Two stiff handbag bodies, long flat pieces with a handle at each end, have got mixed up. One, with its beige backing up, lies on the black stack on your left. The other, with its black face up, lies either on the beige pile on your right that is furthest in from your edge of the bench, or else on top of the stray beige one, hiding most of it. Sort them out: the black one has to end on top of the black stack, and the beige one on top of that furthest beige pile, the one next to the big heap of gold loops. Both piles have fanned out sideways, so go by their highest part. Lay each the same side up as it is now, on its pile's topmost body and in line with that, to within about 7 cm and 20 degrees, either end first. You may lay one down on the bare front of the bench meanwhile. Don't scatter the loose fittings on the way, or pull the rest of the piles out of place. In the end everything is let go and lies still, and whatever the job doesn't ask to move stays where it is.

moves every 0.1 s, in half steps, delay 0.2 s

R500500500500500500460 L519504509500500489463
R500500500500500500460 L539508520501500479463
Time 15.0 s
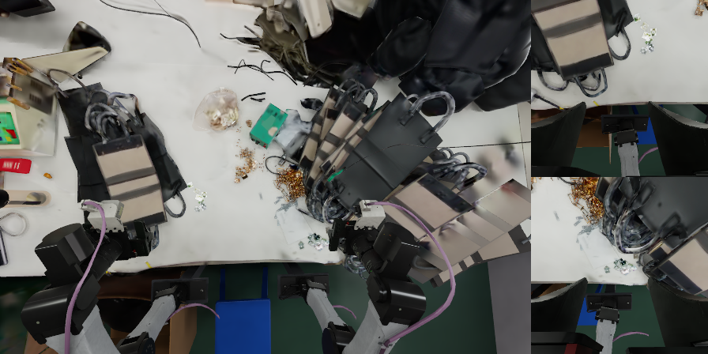C583 R575660226499588548600500502087 L422663225502590544600497503087

R500500500500500500475 L572516537501502457480
L603522551503502440500
L624526557503504426500
L637524555501504419500
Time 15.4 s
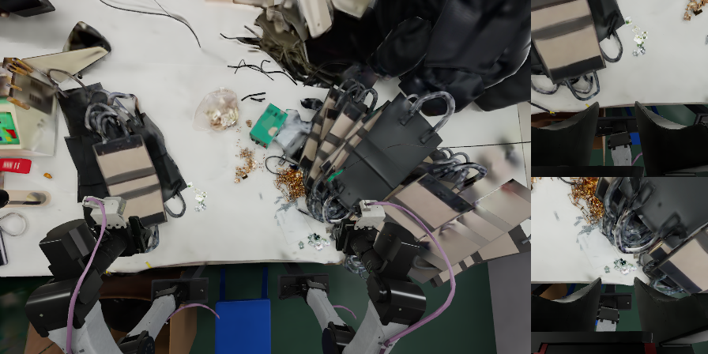C583 R575660226499588548600500502046 L427665228510589545599487504050

R507508501500510500500 L644520554499504415500
R513514501499520501500 L648516549498504414500
R521520503499534501500 L657514539495504414500
R527520503500544500500 L664514529491506415500
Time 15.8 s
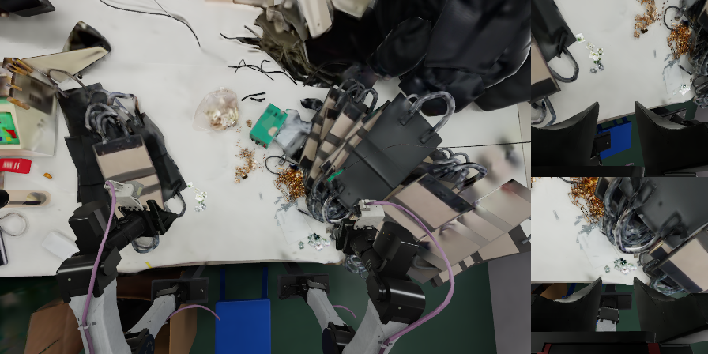C583 R575662226499588547600501501045 L444671240540577550589454501050

R531522502500552500500 L667512510487506420500
R533520500503554500500 L666506498484506426500
R535518500504556498500 L662502484482504434500
R535516497504556498500 L656500478481504439500
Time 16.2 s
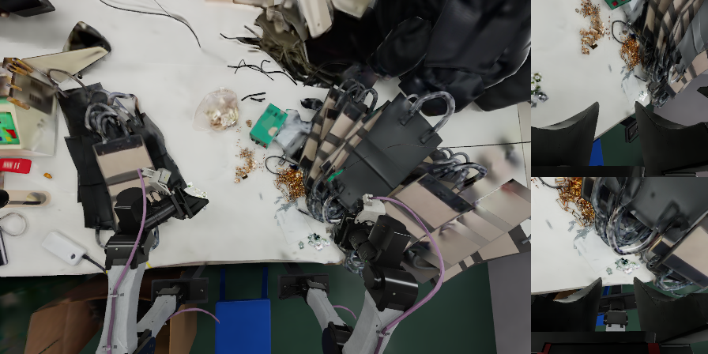C583 R578667227506590543599501483045 L469677250566554552565425495050

R537514496504558498500 L650504473478502447500
R535514497504558498500 L645512473477502454500
R537516499504558498500 L642526482476500461500
R537520501504558498500 L638540492475496466500
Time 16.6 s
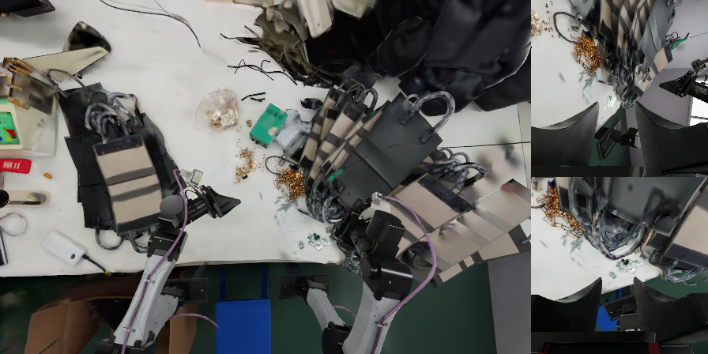C583 R582672228517591539592500460045 L496677249582530549539409489050

R538526503503558497500 L636542495478494468500
R538530506501556499500 L634540499480492468500
R543546512500548497500 L633538500483492471500
R546558518501540496500 L635538505483492471500
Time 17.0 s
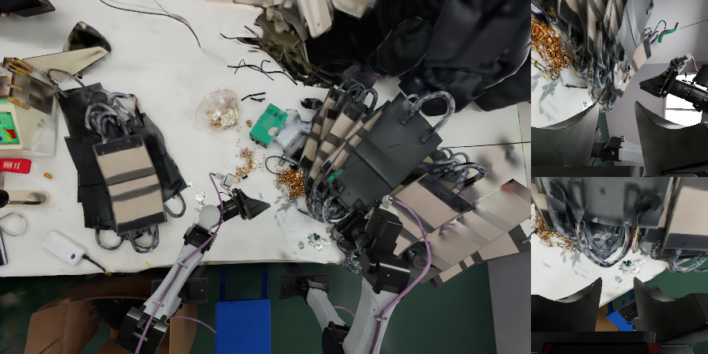C583 R586676228526591533579500438045 L521681246588514545520402491050

R539556514500528497500 L632524516489492471500
R532548510500518497500 L633504524496492469500
R521526506500512497500 L613496537498492473500
R514510502500508497500 L599496543499492477500
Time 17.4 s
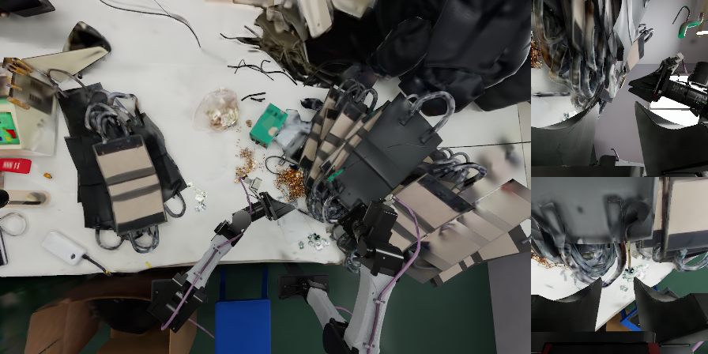C583 R592685230531591528567500426045 L544690244590504543505400498050

R513502501503506497500 L574494544499492483500
R513500501503506497500 L558490537502494486500
R511498500501506496500 L535482524502496489500
R508496500503506497500 L520482513502498491500
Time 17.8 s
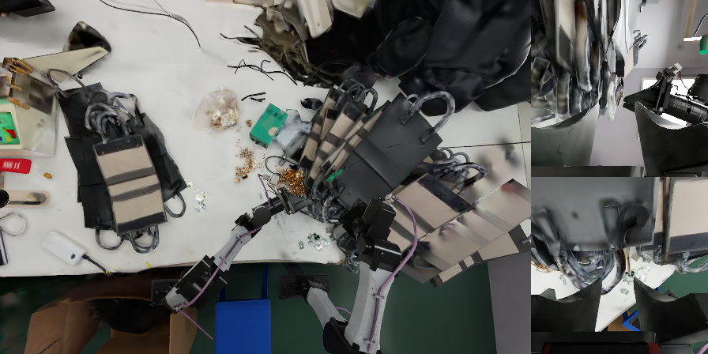C583 R593688231531591527566500425045 L560693249589496546496400499050

R507496501503506497500 L512482505503498494500
R507498501 L511482502504500496500
R504498501 L511484502504500496500
L511484502504500496500
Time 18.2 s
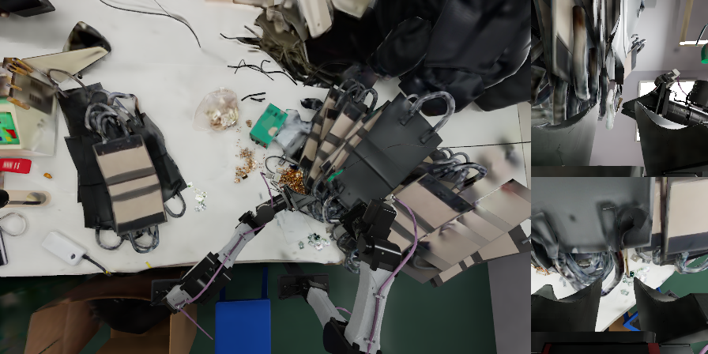C583 R593688231532591527565499424045 L562693251588495547494400500050

L510488501
L506494500
hold
hold
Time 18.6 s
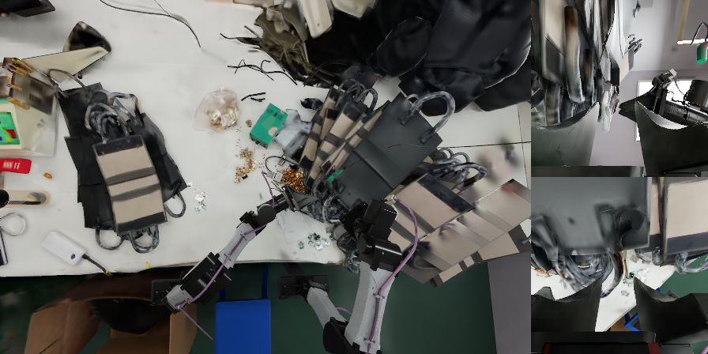C583 R594688231533590527564499423045 L563691252588493547493400499050

hold
R501512501
R504526504
R507536504
R512536505
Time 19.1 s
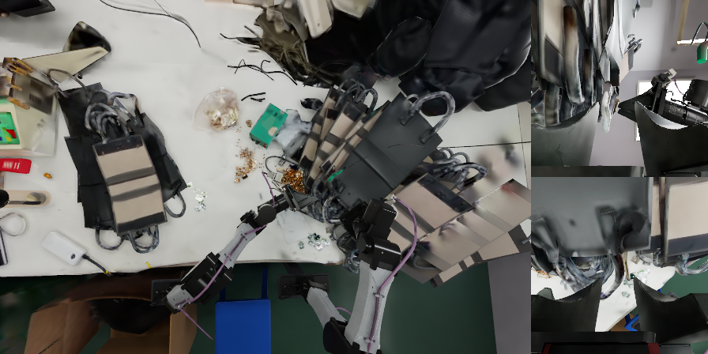C583 R594689232533590527564500423045 L563691252588493547493400498050

R509522502497500500460
R503512500497498500460
R500508500497498500477
R500508500497498500484
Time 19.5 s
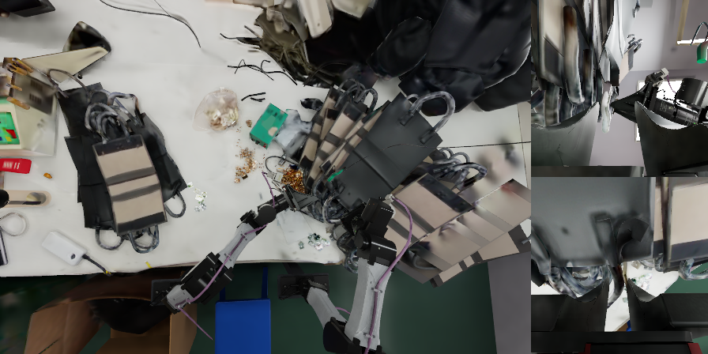C583 R596693232534590528563500422020 L563691252588493547493400498050

R499508499496498502484
R499508499496498502484
R493488493493498505490
R487468485490498507490
R470456470489498509490
R462450465495500509490
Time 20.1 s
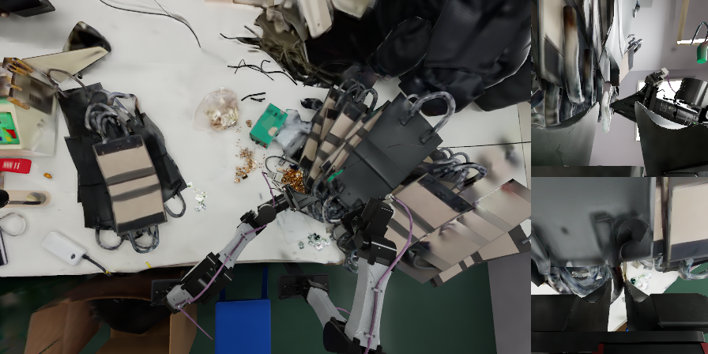C583 R595693231533591526563499422017 L563691252588493547493400498050

R459456465499500507490
R456458468503502506490
R470460483509502502490
R480464495511502500490
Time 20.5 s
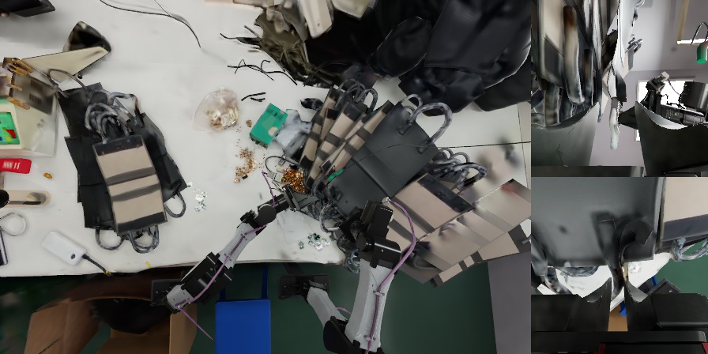C583 R591690224528595516564494423016 L563691252588493547493400498050

R489468503511502500490
R492470503511502500490
R493470502511502500490
R493470502511502500490
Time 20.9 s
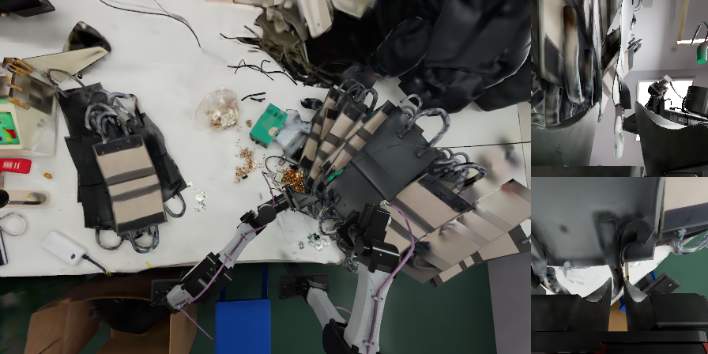C583 R588689222527595515564494423016 L563691252588493547493400498050

R493472505511500500490
R497478506510502498490
R499486504506502500490
R500494503
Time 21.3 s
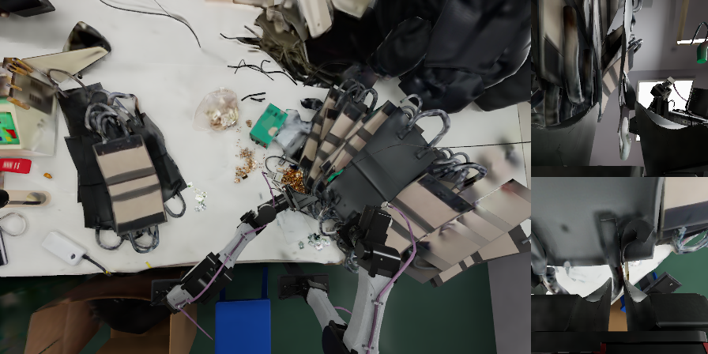C583 R587687222527594518564496423016 L563691252588493547493400498050

hold
hold
hold
hold
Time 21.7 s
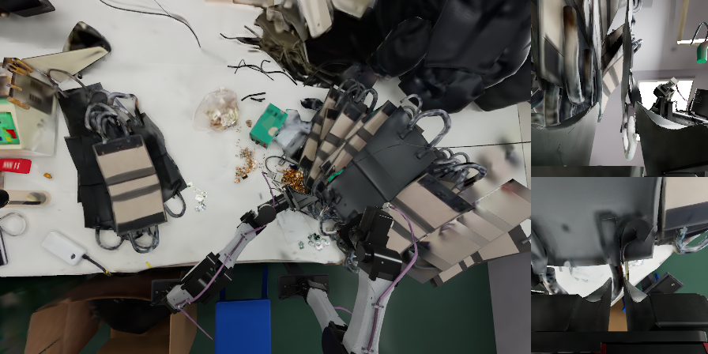C583 R587685223527594520563498423016 L563691252588493547493400498050

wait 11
L514488508506506508500
L528476517512510514500
L539466522518512516500
L546468521521514519500
L553488519516512515500
L556500522512508508500
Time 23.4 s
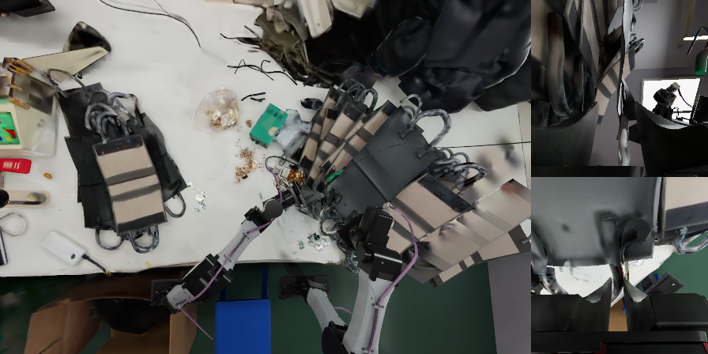C583 R587685223527594520563498423016 L569686255590497544498400496050

L556512522506506505500
L560518517503504506500
L551510509502504504500
L540504507
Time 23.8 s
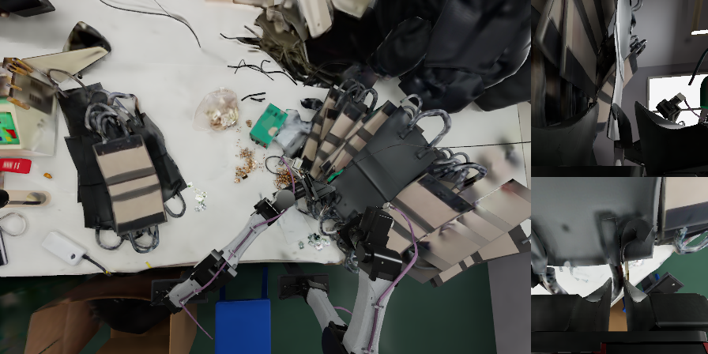C583 R587685223527594520563498423016 L578684261591498542502400491050

L523500505506502497460
L510502504508500491460
L504510501505500494467
L501510499501500499488
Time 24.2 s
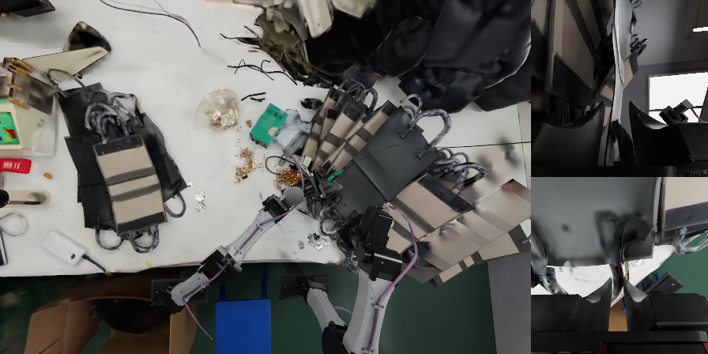C583 R587685223527594520563498423016 L584683262591496541500401489022

L501506499
L501506499
L501506499
L501506499
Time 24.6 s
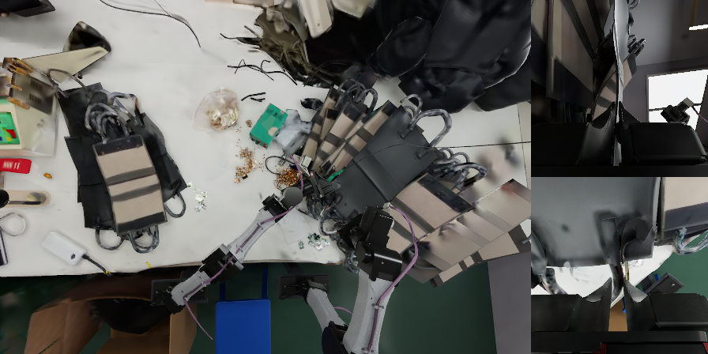C583 R587685223528594520563498422016 L584684263591493541498401487005

L501506499
L501506499
L501506499
L501506499
L501506499
L501506499
L501506499
L501506499
L501506499
L501506499
L500506497
L500504497
L501504499
L501506499
L499504499
L500504497
L500504500
L500504500
hold
R500502500500500500529
R500502500500500500529
R500502500500498500523
hold
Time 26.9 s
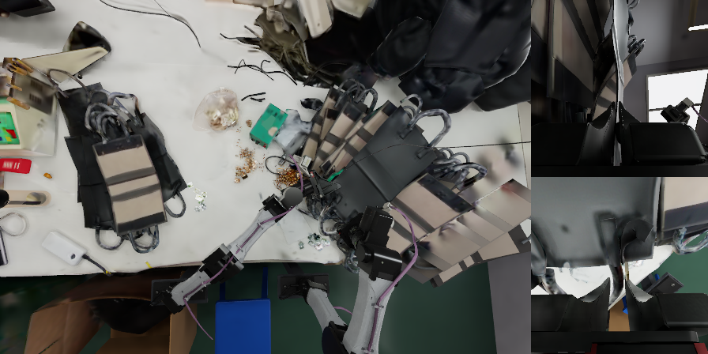C583 R587685223528594520563498422031 L584684263591493541498401488004

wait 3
R491472495504498496500
R482446487508498491500
R478410482518498478500 L479490499501496501497
R480376487533500465500 L456476500502492504497
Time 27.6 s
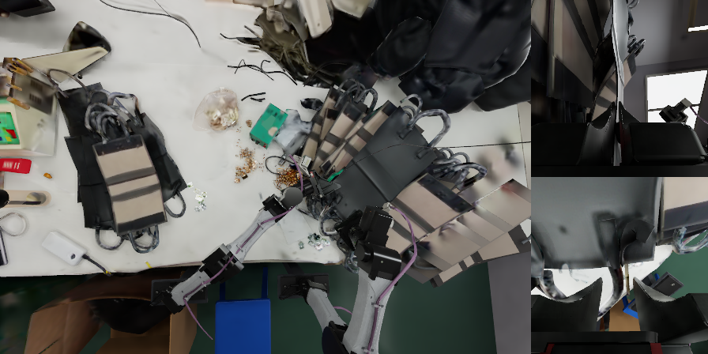C583 R587685222528594518563496422043 L584684263591493541498401488004

R489374485542504457500 L421460500502486504496
R501388484545508454500 L390446504502482504496
R509414484537510460500 L360450510503478503496
R512430490530510465500 L334448524506474503496
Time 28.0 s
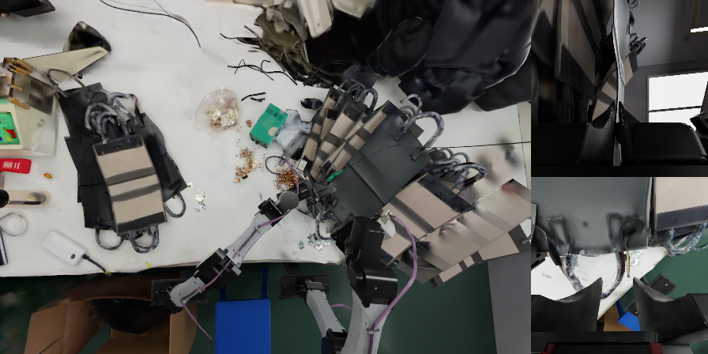C583 R582672220541586531566495425043 L579685259591496542501401490005

R514450494520510478500 L319446531508470500496
R513464495515510487500 L319426528510470495496
R510470498514508494500 L319414528511468494496
R504474498513504495500 L320410527512468492496
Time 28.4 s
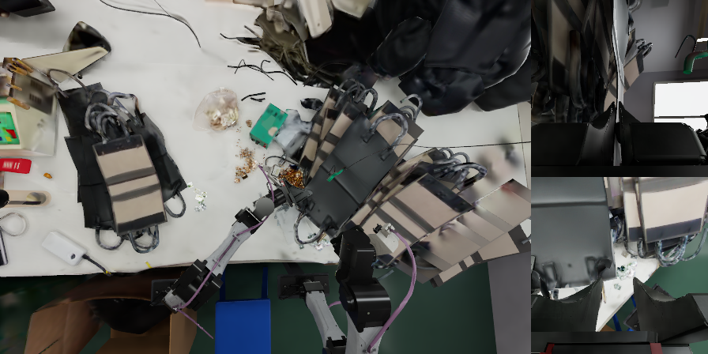C583 R582665219554575538565492424043 L555687257587504550509401493004

R503474497511502497500 L320406527515468492496
R501476499511502500500 L324404523517470494496
R477486498514500505482 L330396520518474492497
R452500499515498511482 L334390515520476494497
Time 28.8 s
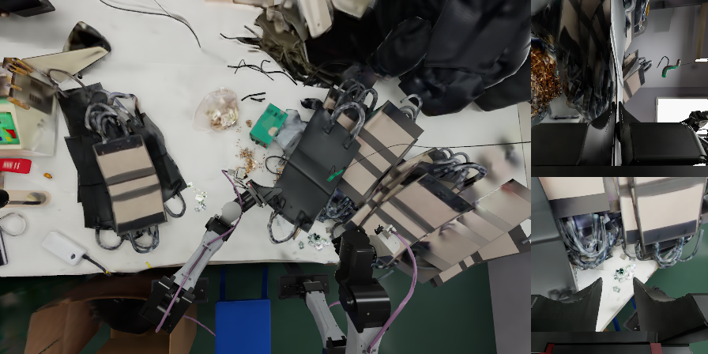C583 R583664219556574538563492423043 L527686260577509563513401497004

R415520501514496521490 L336392509520480494497
R390542499511496526500 L340396505520482496497
R371560495508498532500 L343402502518482498497
R367564494510500536500 L344404498518484498497
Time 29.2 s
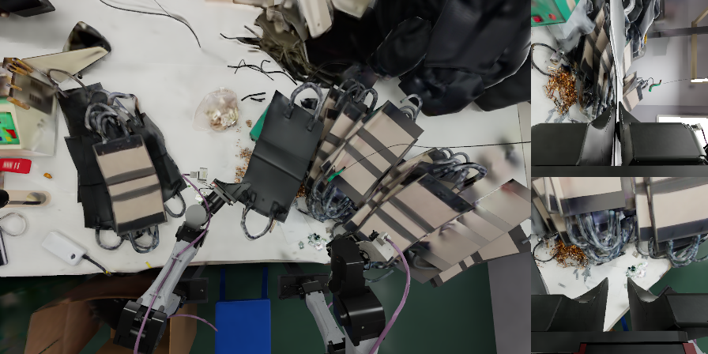C583 R573662220550572548567503426026 L499680264566510575515401499004

R365564493511502538500 L344406492520484499497
R363562496514502540500 L345410488518484501497
R360562496513502542500 L349414478520486502497
R362562493510502539500 L352416472519488504497
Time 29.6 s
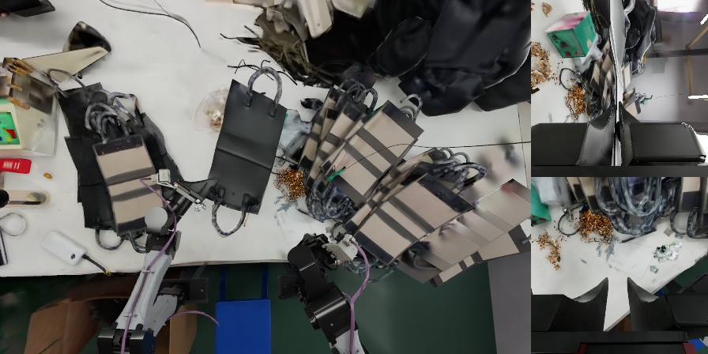C583 R550671220534575557570520432026 L472675266554511583517401502004

R364564491509500538500 L354420463520490505497
R364570494506498535500 L357422458519490506497
R367576494504498531500 L359418452520492508497
R369578491504498528500 L361416448522492509497
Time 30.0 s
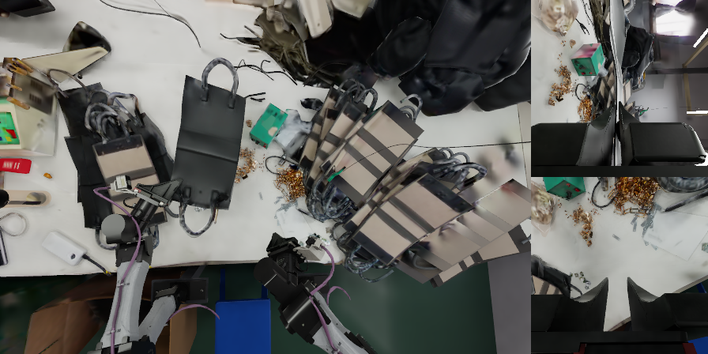C583 R525677220513573567566544439026 L445672265543512590517402505004

R372578491505496527500 L363410442525494512497
R375580494505496524500 L366404439525496515497
R379580495505496521500 L370408434523498516497
R381584493506496520500 L371416430520498516497
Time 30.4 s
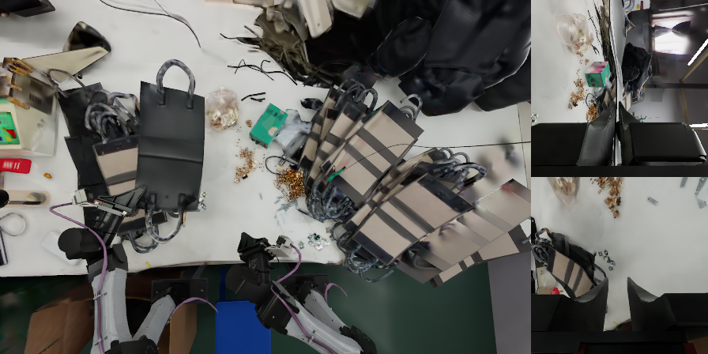C583 R499684220493568573557563447026 L418670258532512594515402508004

R384586493508494518500 L373430429516498515497
R385588492509494517500 L371442427513498515497
R387590493509494514500 L374442430515498516497
R387594493509492514500 L377442430513500518497
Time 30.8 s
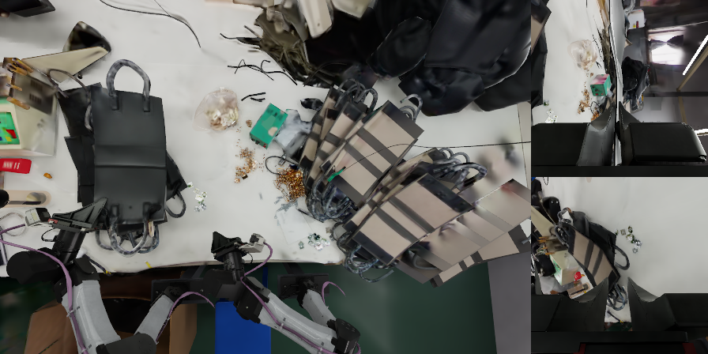C583 R474691220476558578544578456026 L394665249523510597516402506004

R389596496509492514500 L394444435513500518497
R389598496509492511500 L410446441512502519497
R395602499509492511500 L434446453512504519497
R395594501510490512500 L450448462512504519497
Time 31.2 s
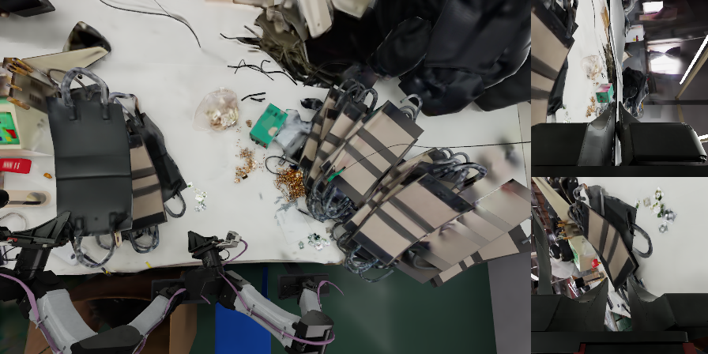C583 R451700220463545581530588465026 L371664239517510598516402507004

R410590506510492512500 L475450471511506518497
R418596509512492508500 L492452479509506514497
R434602510510492504500 L499452483511506515497
R445606509510490501500 L499452486509506514497
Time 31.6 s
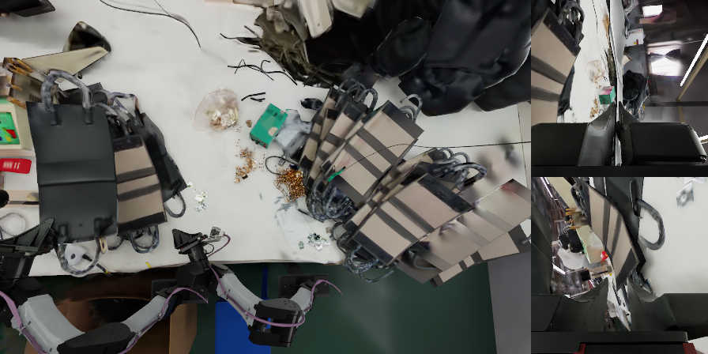C583 R434712221454533582517594472026 L363663235515509598518402506004

R459592506507490498500 L499454486509504514497
R468582503504490496500 L498454485508504512497
R479556499503492494500 L498462487506504511497
R487538499501492493500 L502472491506502508497
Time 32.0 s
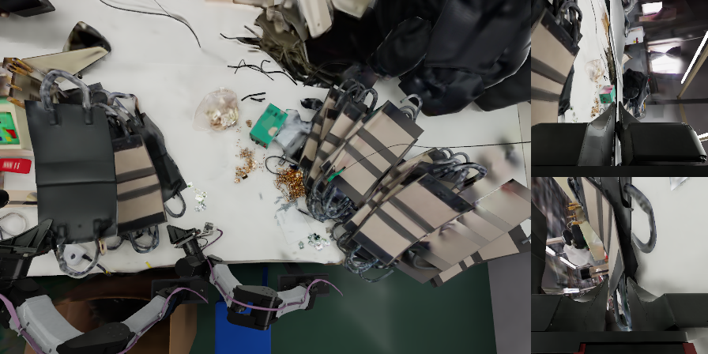C583 R425724223450525583510597477026 L363661235516508598520402504004

R493530499501492490500 L504486496
R494528497500494492500 L506494497
R494528497500494492500 L506498497
R494530497500494492500 L504500498
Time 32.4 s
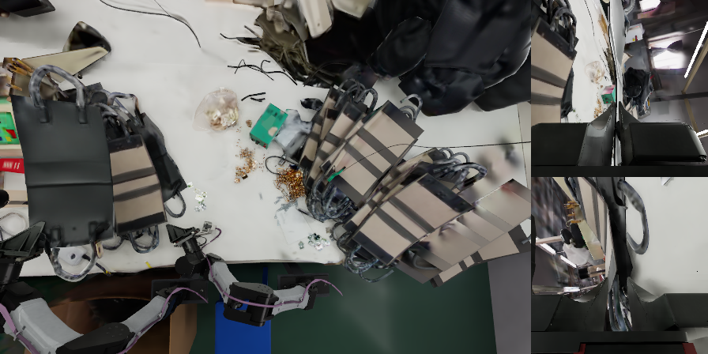C583 R423726223450524583509597478026 L363657234518505598526404501004

R497528497500494492500 L504500498
R501522499500496494500
R500510500
R500504500
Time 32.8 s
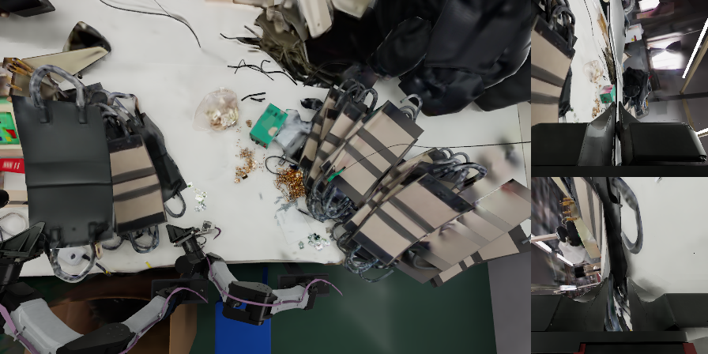C583 R423729223449525582512597478026 L363657234518505598525403501004

L497504500
hold
hold
hold
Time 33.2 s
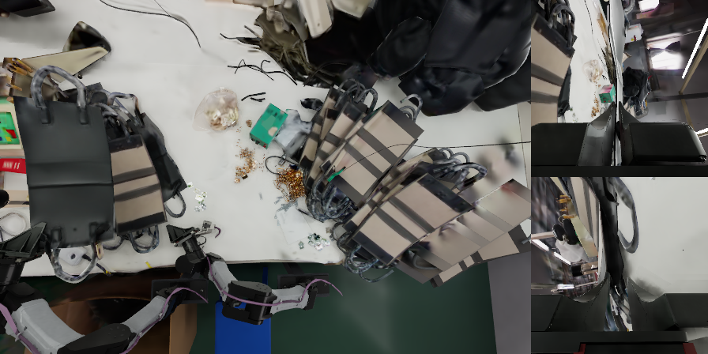C583 R423730222448526581513597478026 L363657233518505598524403501004

R497490506503498506500
R495480512508498512500
R484484523507498510500
R479494538506498505500
R471498549
R467498551
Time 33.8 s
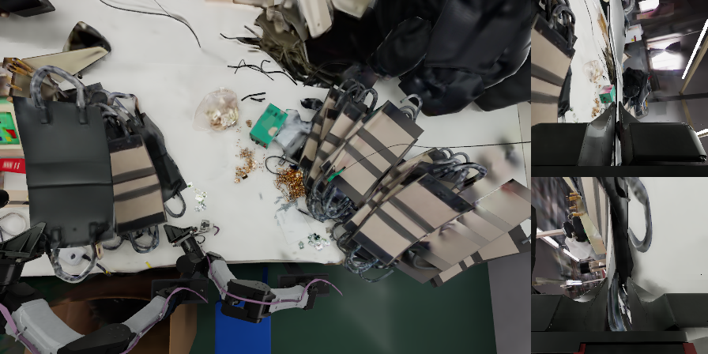C583 R420727224445519582507598481026 L363657233517505598524403501004

R462500550
R464504545
R470506535
R480506528
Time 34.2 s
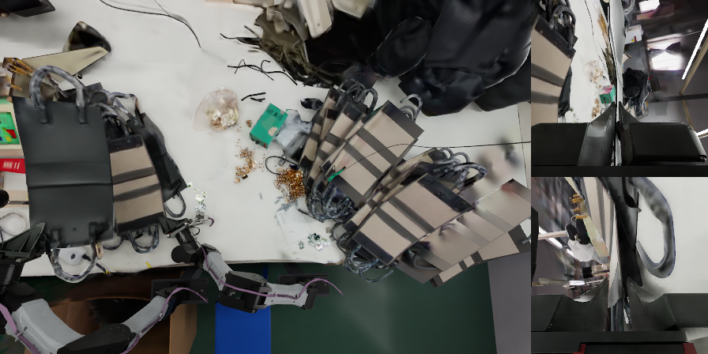C583 R414727232445517582505598483026 L363657233517506598524403501004

R489504517500498497474
R495502509499498499474
R499504504497500497490
R504522501497500489500
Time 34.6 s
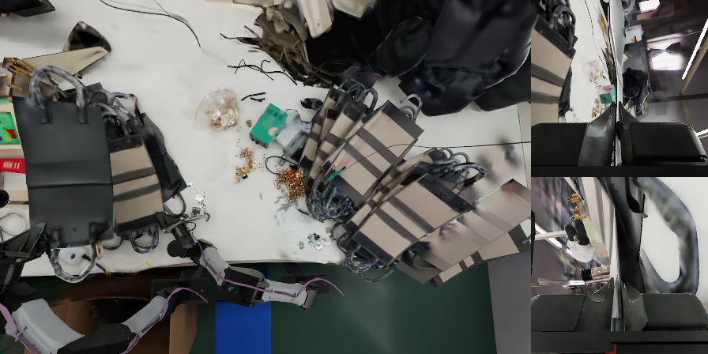C583 R410726236445516582503599483007 L363657233517506598524403501004

R504522501500500489500
R504520501500498489500
R504510501504498496499
R503500500509498502499
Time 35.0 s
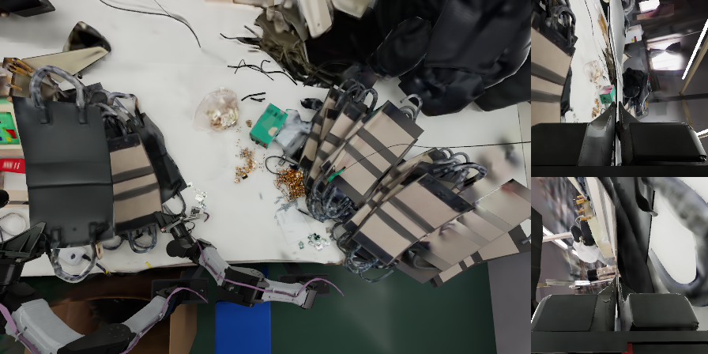C583 R410725237445515582500598482002 L363657233517506598524403501004

R506490500513498509499
R504482498516498515499
R511444497513498512499
R517402499513498509499
R520366499512498508499
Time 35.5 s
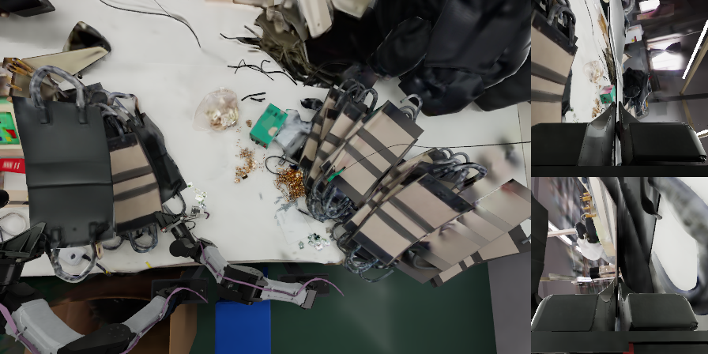C583 R410724237444508582499599489002 L363657233517506598525403501004

R520334502515498511499
R514326502515498516499
R511328502514500521499
R510360501508500521499
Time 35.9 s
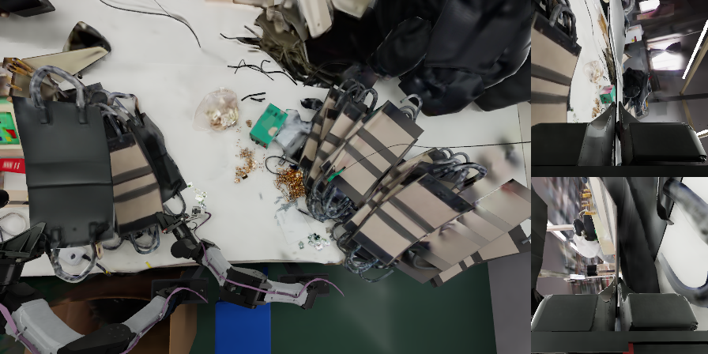C583 R413719237443509581505600493002 L363657233517506598525403501004

R511392500505500521499
R510412501502500521499
R510418501502502521499
R509412502504502522499
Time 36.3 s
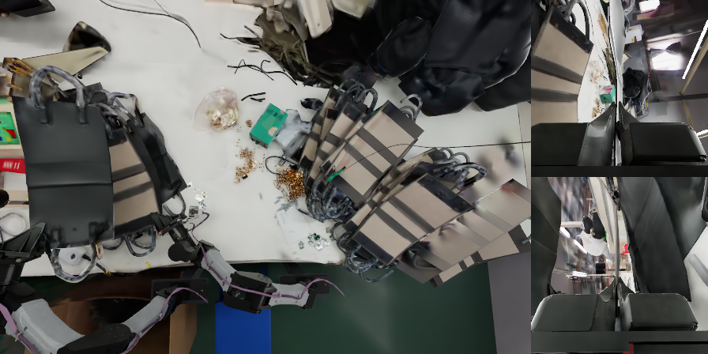C583 R413710237442506581505600496002 L363657233517506598525403501004

R509410502504502522499
R507414501504500522499
R504424501504500520499
R503450500501500514499
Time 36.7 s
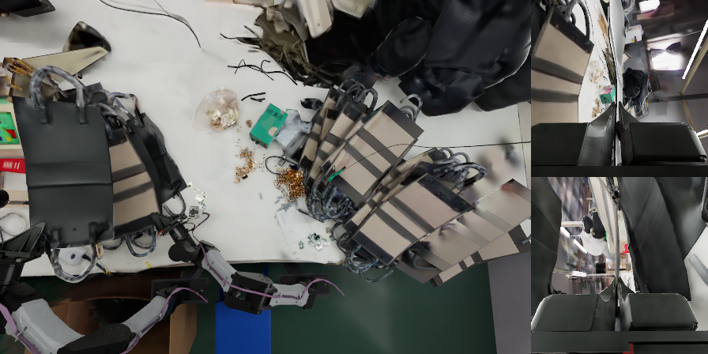C583 R413708237442505581504600497002 L363657233517506598525403501004

R501486499
R500508500
R500514500
R500514500
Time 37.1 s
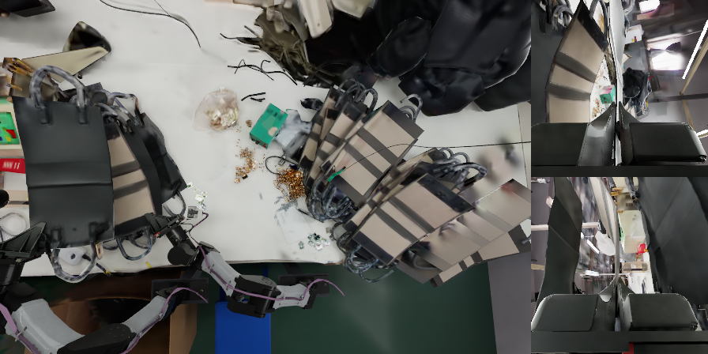C583 R414698237442499581495600498002 L363657233517506598525403501004

R500514500
R500514500
R500512500
R499512499
R497510500
R497510500
R497510500
R499508499
R499508499
R499508499
R497508500
R499508501
R522498509501502499499
R545490519501504499499
R585472535499508499499
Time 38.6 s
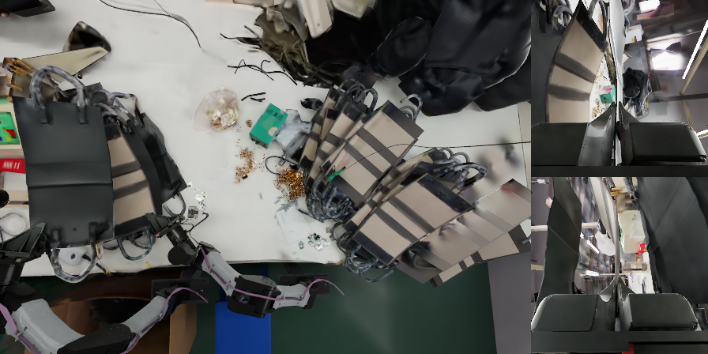C583 R414698237442499581495600498002 L363657233517506598525403501004

R615430549502510504499
R635380554506514514499
R639360552509514517499
R640378543509514514499
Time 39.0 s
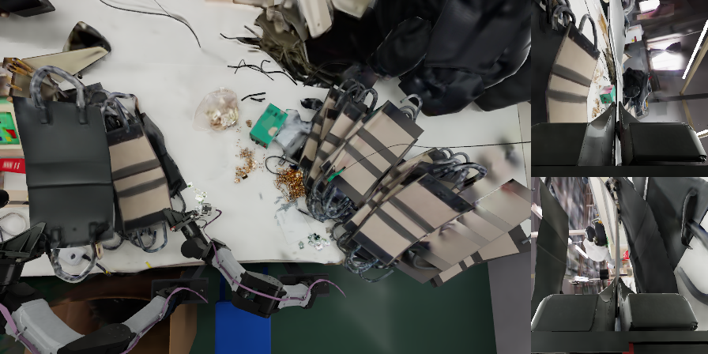C583 R428705242445507584503600494002 L363657233517506598525403501004

R642408535506512511499
R643434531505512507499
R645444528503514506499
R645442525505516507499
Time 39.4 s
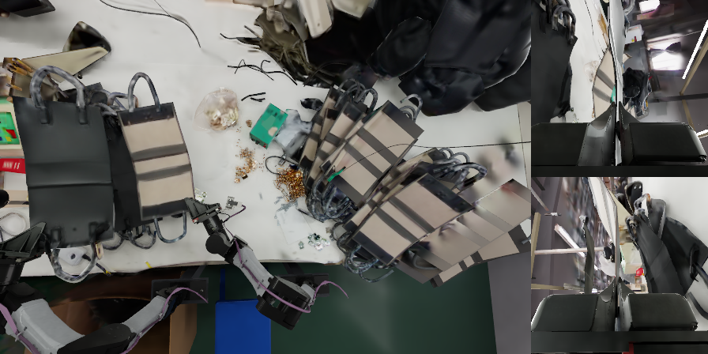C583 R453691252455503589498600496002 L363657233517506598525403501004

R647440521506516505499
R647442521507516507499
R648448520507516507499
R647456518506516505499
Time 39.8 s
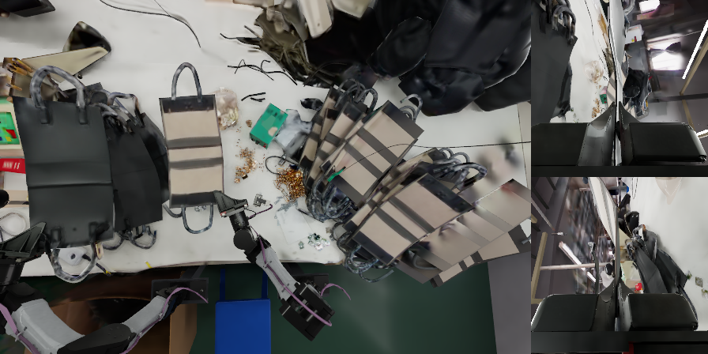C583 R478688258465504594499600495002 L363657233517506598525403501004

R645458517506516503499
R643458513506516503499
R642464511506516503499
R640470504504516501499 L503522500
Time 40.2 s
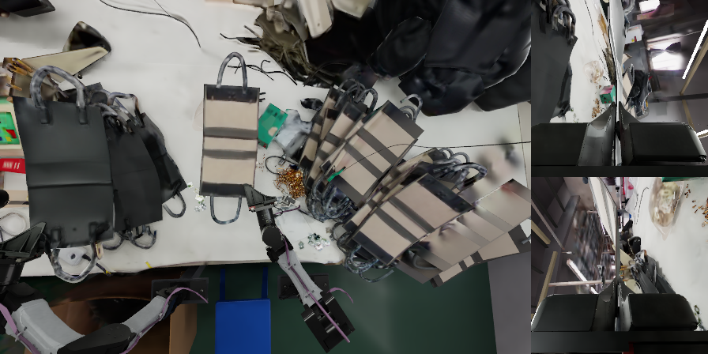C583 R505684263478503598497600496002 L363657233517506598525403501004

R640476501503514500499 L504546501
R640478496503514500499 L507574501
R638476492504514498499 L507588501
R635480486504514498499 L506598503500500492497
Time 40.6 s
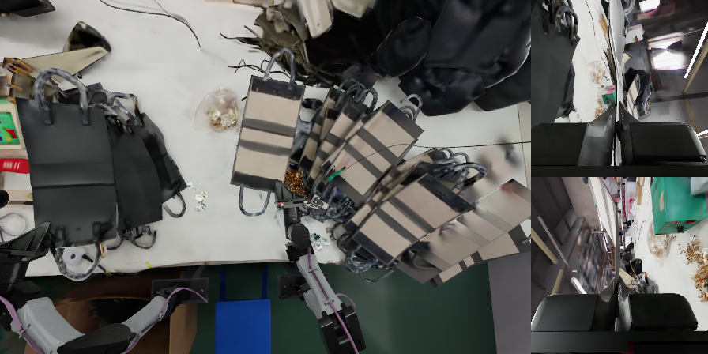C583 R532682267492503600496600497002 L364662233517505598527404500004

R634482482504514498499 L504604504498500490497
R632484478503514497499 L506610505496500483497
R631486476503514497499 L509608505496502483497
R631486474503514497499 L509606505498502485497
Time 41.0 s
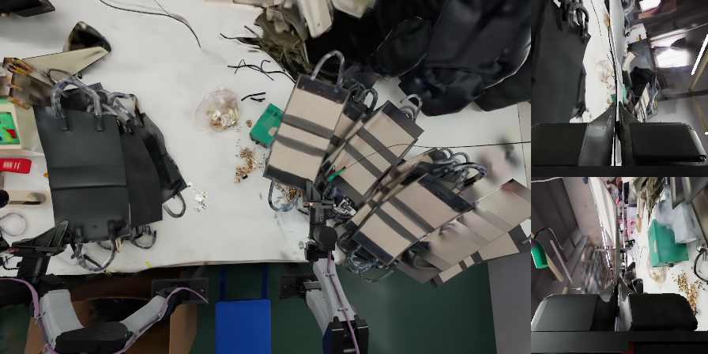C583 R559681267507502600495600498002 L365676233517503599531405498004

R629486472501512496499 L510606507498502485497
R628486474501512496499 L513606507496502483497
R627484478503512494499 L514606505495502482497
R617492485504510493499 L514600505495502485497
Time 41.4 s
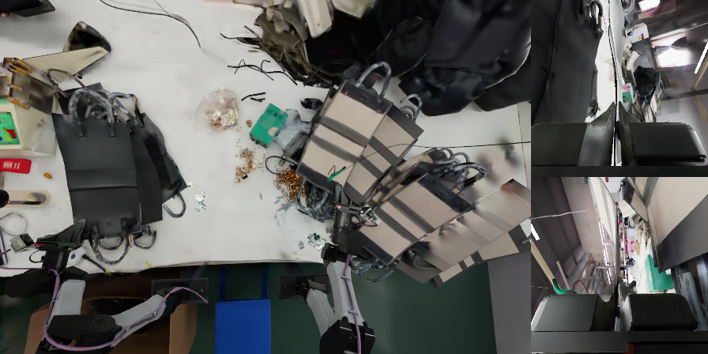C583 R586681263521503598494600498002 L365692233516502599531405497004

R607502493504508493499 L513598507497502486497
R585516497505504494499 L510584507497502489497
R568526500505500494499 L509572505497500486497
R540530504503498494499 L509556505497500489497
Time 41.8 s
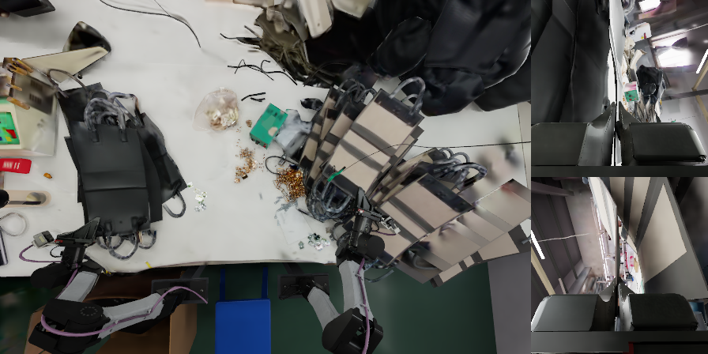C583 R608685259532504595494600498002 L366707232516502599529404497004

R519530506503496494499 L507550507497500489497
R506512505503496494499 L507536507497500489497
R504506504 L507524507497500492497
L507514507497500492497
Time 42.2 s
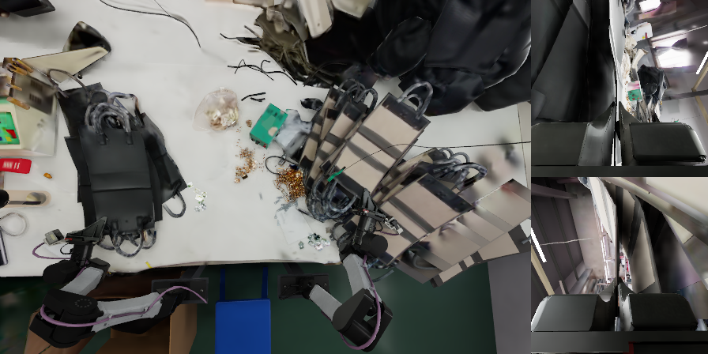C583 R614691259533502594495600500002 L367715232516502599528404497004

L506512508498502493497
L506512508498500493497
L505512507498500493497
L505510507498500493497
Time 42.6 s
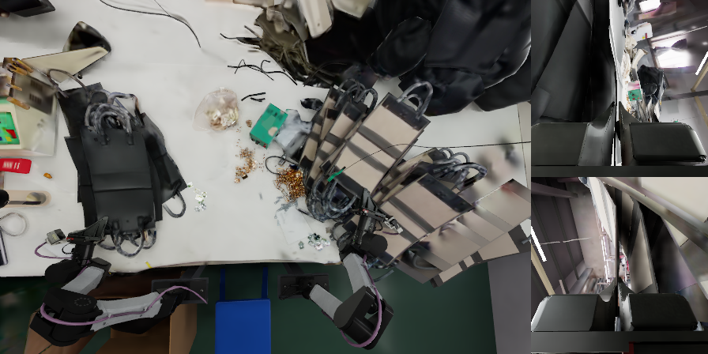C583 R615691259533501594495600500001 L367716232516502599527404497004

L505508507
L503506506
L501504501
hold
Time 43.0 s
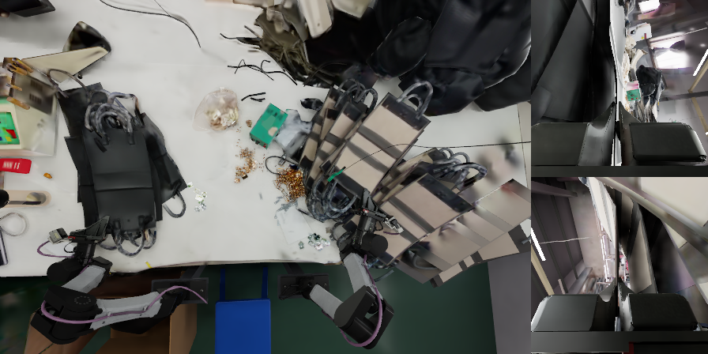C583 R615691259533502595496600500001 L367717233517502599524403498004

hold
hold
R499498501501500501529 L500502500499500501517
R499498501501500501529 L500500500499500501517
R500500500501500501520 L500500500499500501513
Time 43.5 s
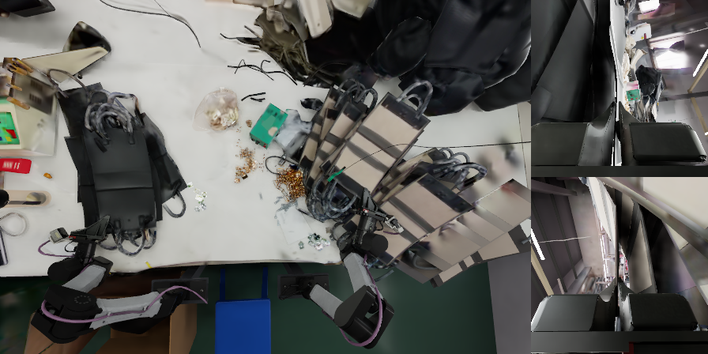C583 R615691259532501595497600500005 L367717233517502599523403498006

L499496499
L499496499
L499494499
L497492500
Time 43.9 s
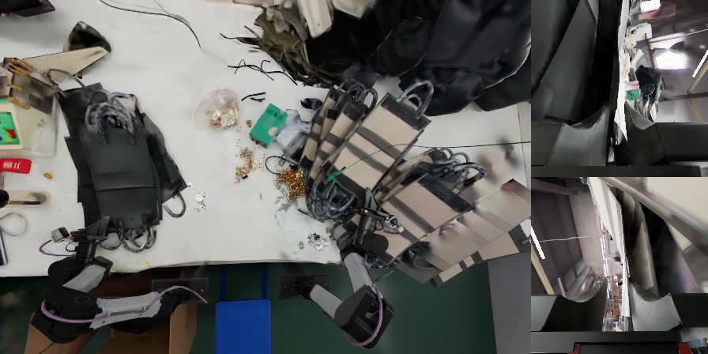C583 R615691259532501595497600500029 L368718233517503599523403499020

R498508496490500505500 L480490484497496503500
R497514492479500508500 L462486470496492504500
R495510487473500508500 L442476457496490513500
R491502483472500504500 L421468447498488520500
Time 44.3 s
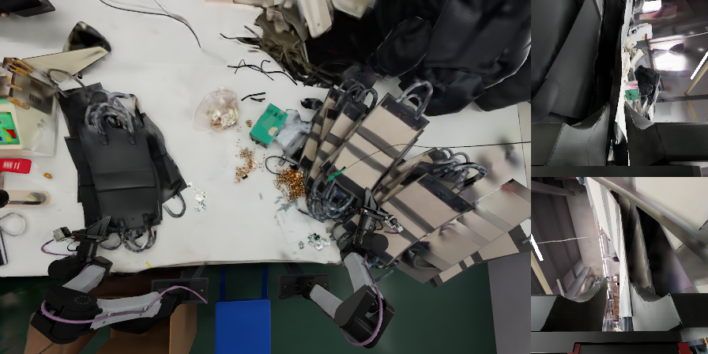C583 R615693259532506595494600496029 L368720232517505598518402502020

R491502478470500503500 L432428456501492528500
R490500472472500501500 L448394468504496531500
R484492453483500495500 L468368484507502531500
R479490431493500490500 L477364492507504528500
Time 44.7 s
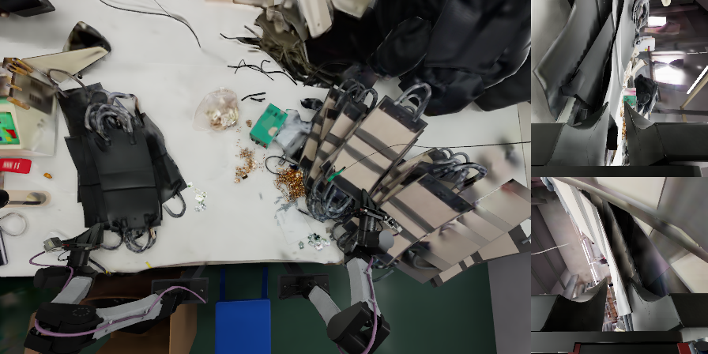C583 R613697257530526592484596478029 L359717225509512599512401510020

R473492415497500492500 L484388494508504521500
R462504408 L487410493508502518500
R465470426 L490442493506502511500
R468432443 L491462492506502505500
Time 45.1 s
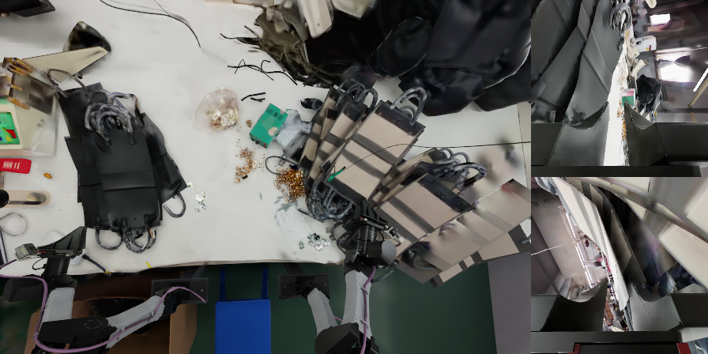C583 R611694247532530590485595474029 L357700225508512599521403510020

R476400467503496494500 L490470493506502505500
R488378483508496488500 L490472493506502505500
R493396490507498490500 L491474492504502504500
R494424489502498491500 L491474492504502504500
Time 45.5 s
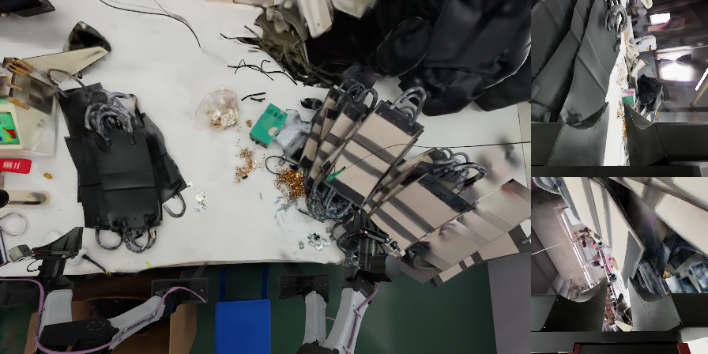C583 R606685239530533589483594471029 L357697225508511599523403509020

R497458492500498494500 L493476493
R498478493500498494500 L496482496
R498490493 L501488499
R497494492 L500494500
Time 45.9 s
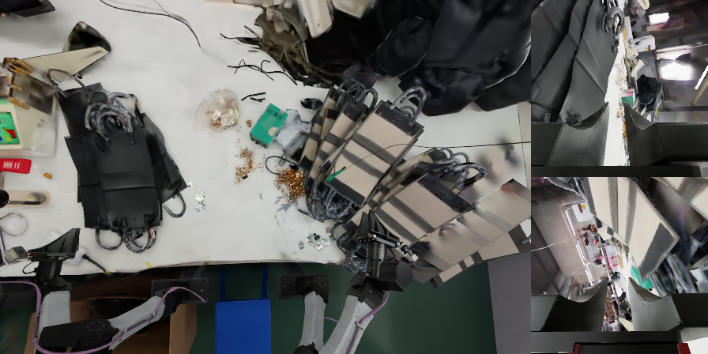C583 R606674238530531590485595473029 L356695224508510599524403508020

R498494493
R498492493
R497490494
R498490496
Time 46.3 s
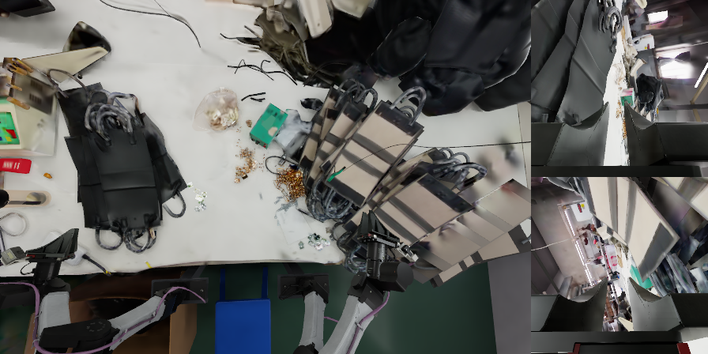C583 R606674238530531590485595472029 L356693224509509599525403507020

R499494499
hold
hold
hold
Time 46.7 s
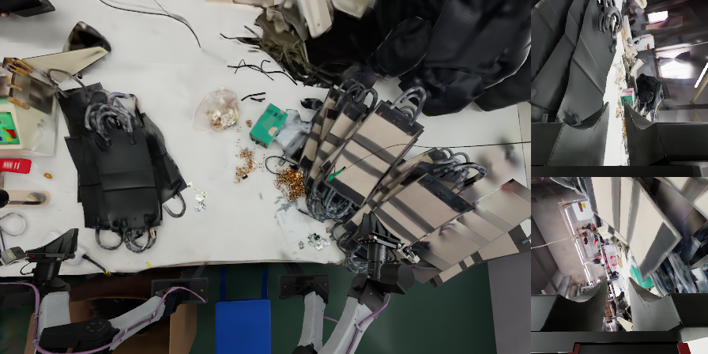C583 R606673237530530590487595472029 L356693224509509599525403507020

hold
hold
hold
hold
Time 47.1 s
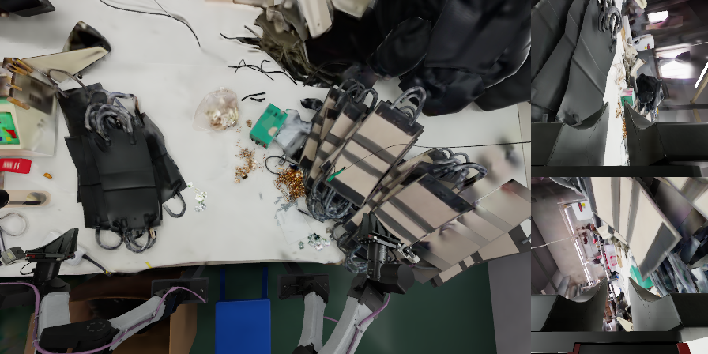C583 R606673237530530590487595472029 L356693224509509599525403507020

hold
hold
hold
hold
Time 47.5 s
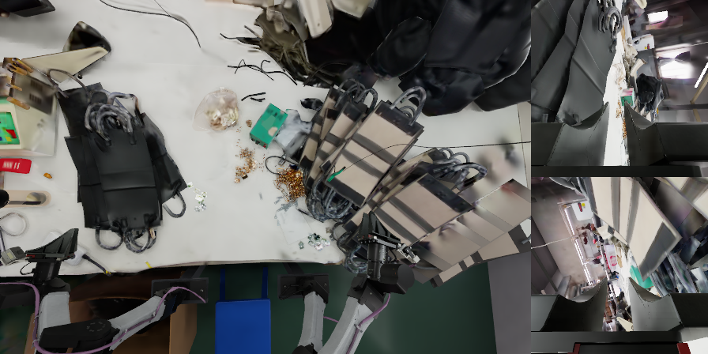C583 R606673237530530590487595472029 L356693224509509599525403507020

hold
hold
hold
hold
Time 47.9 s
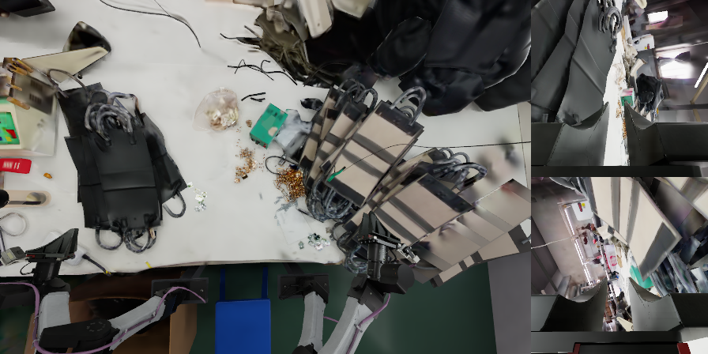C583 R606673237530530590487595472029 L356693224509509599525403507020

done
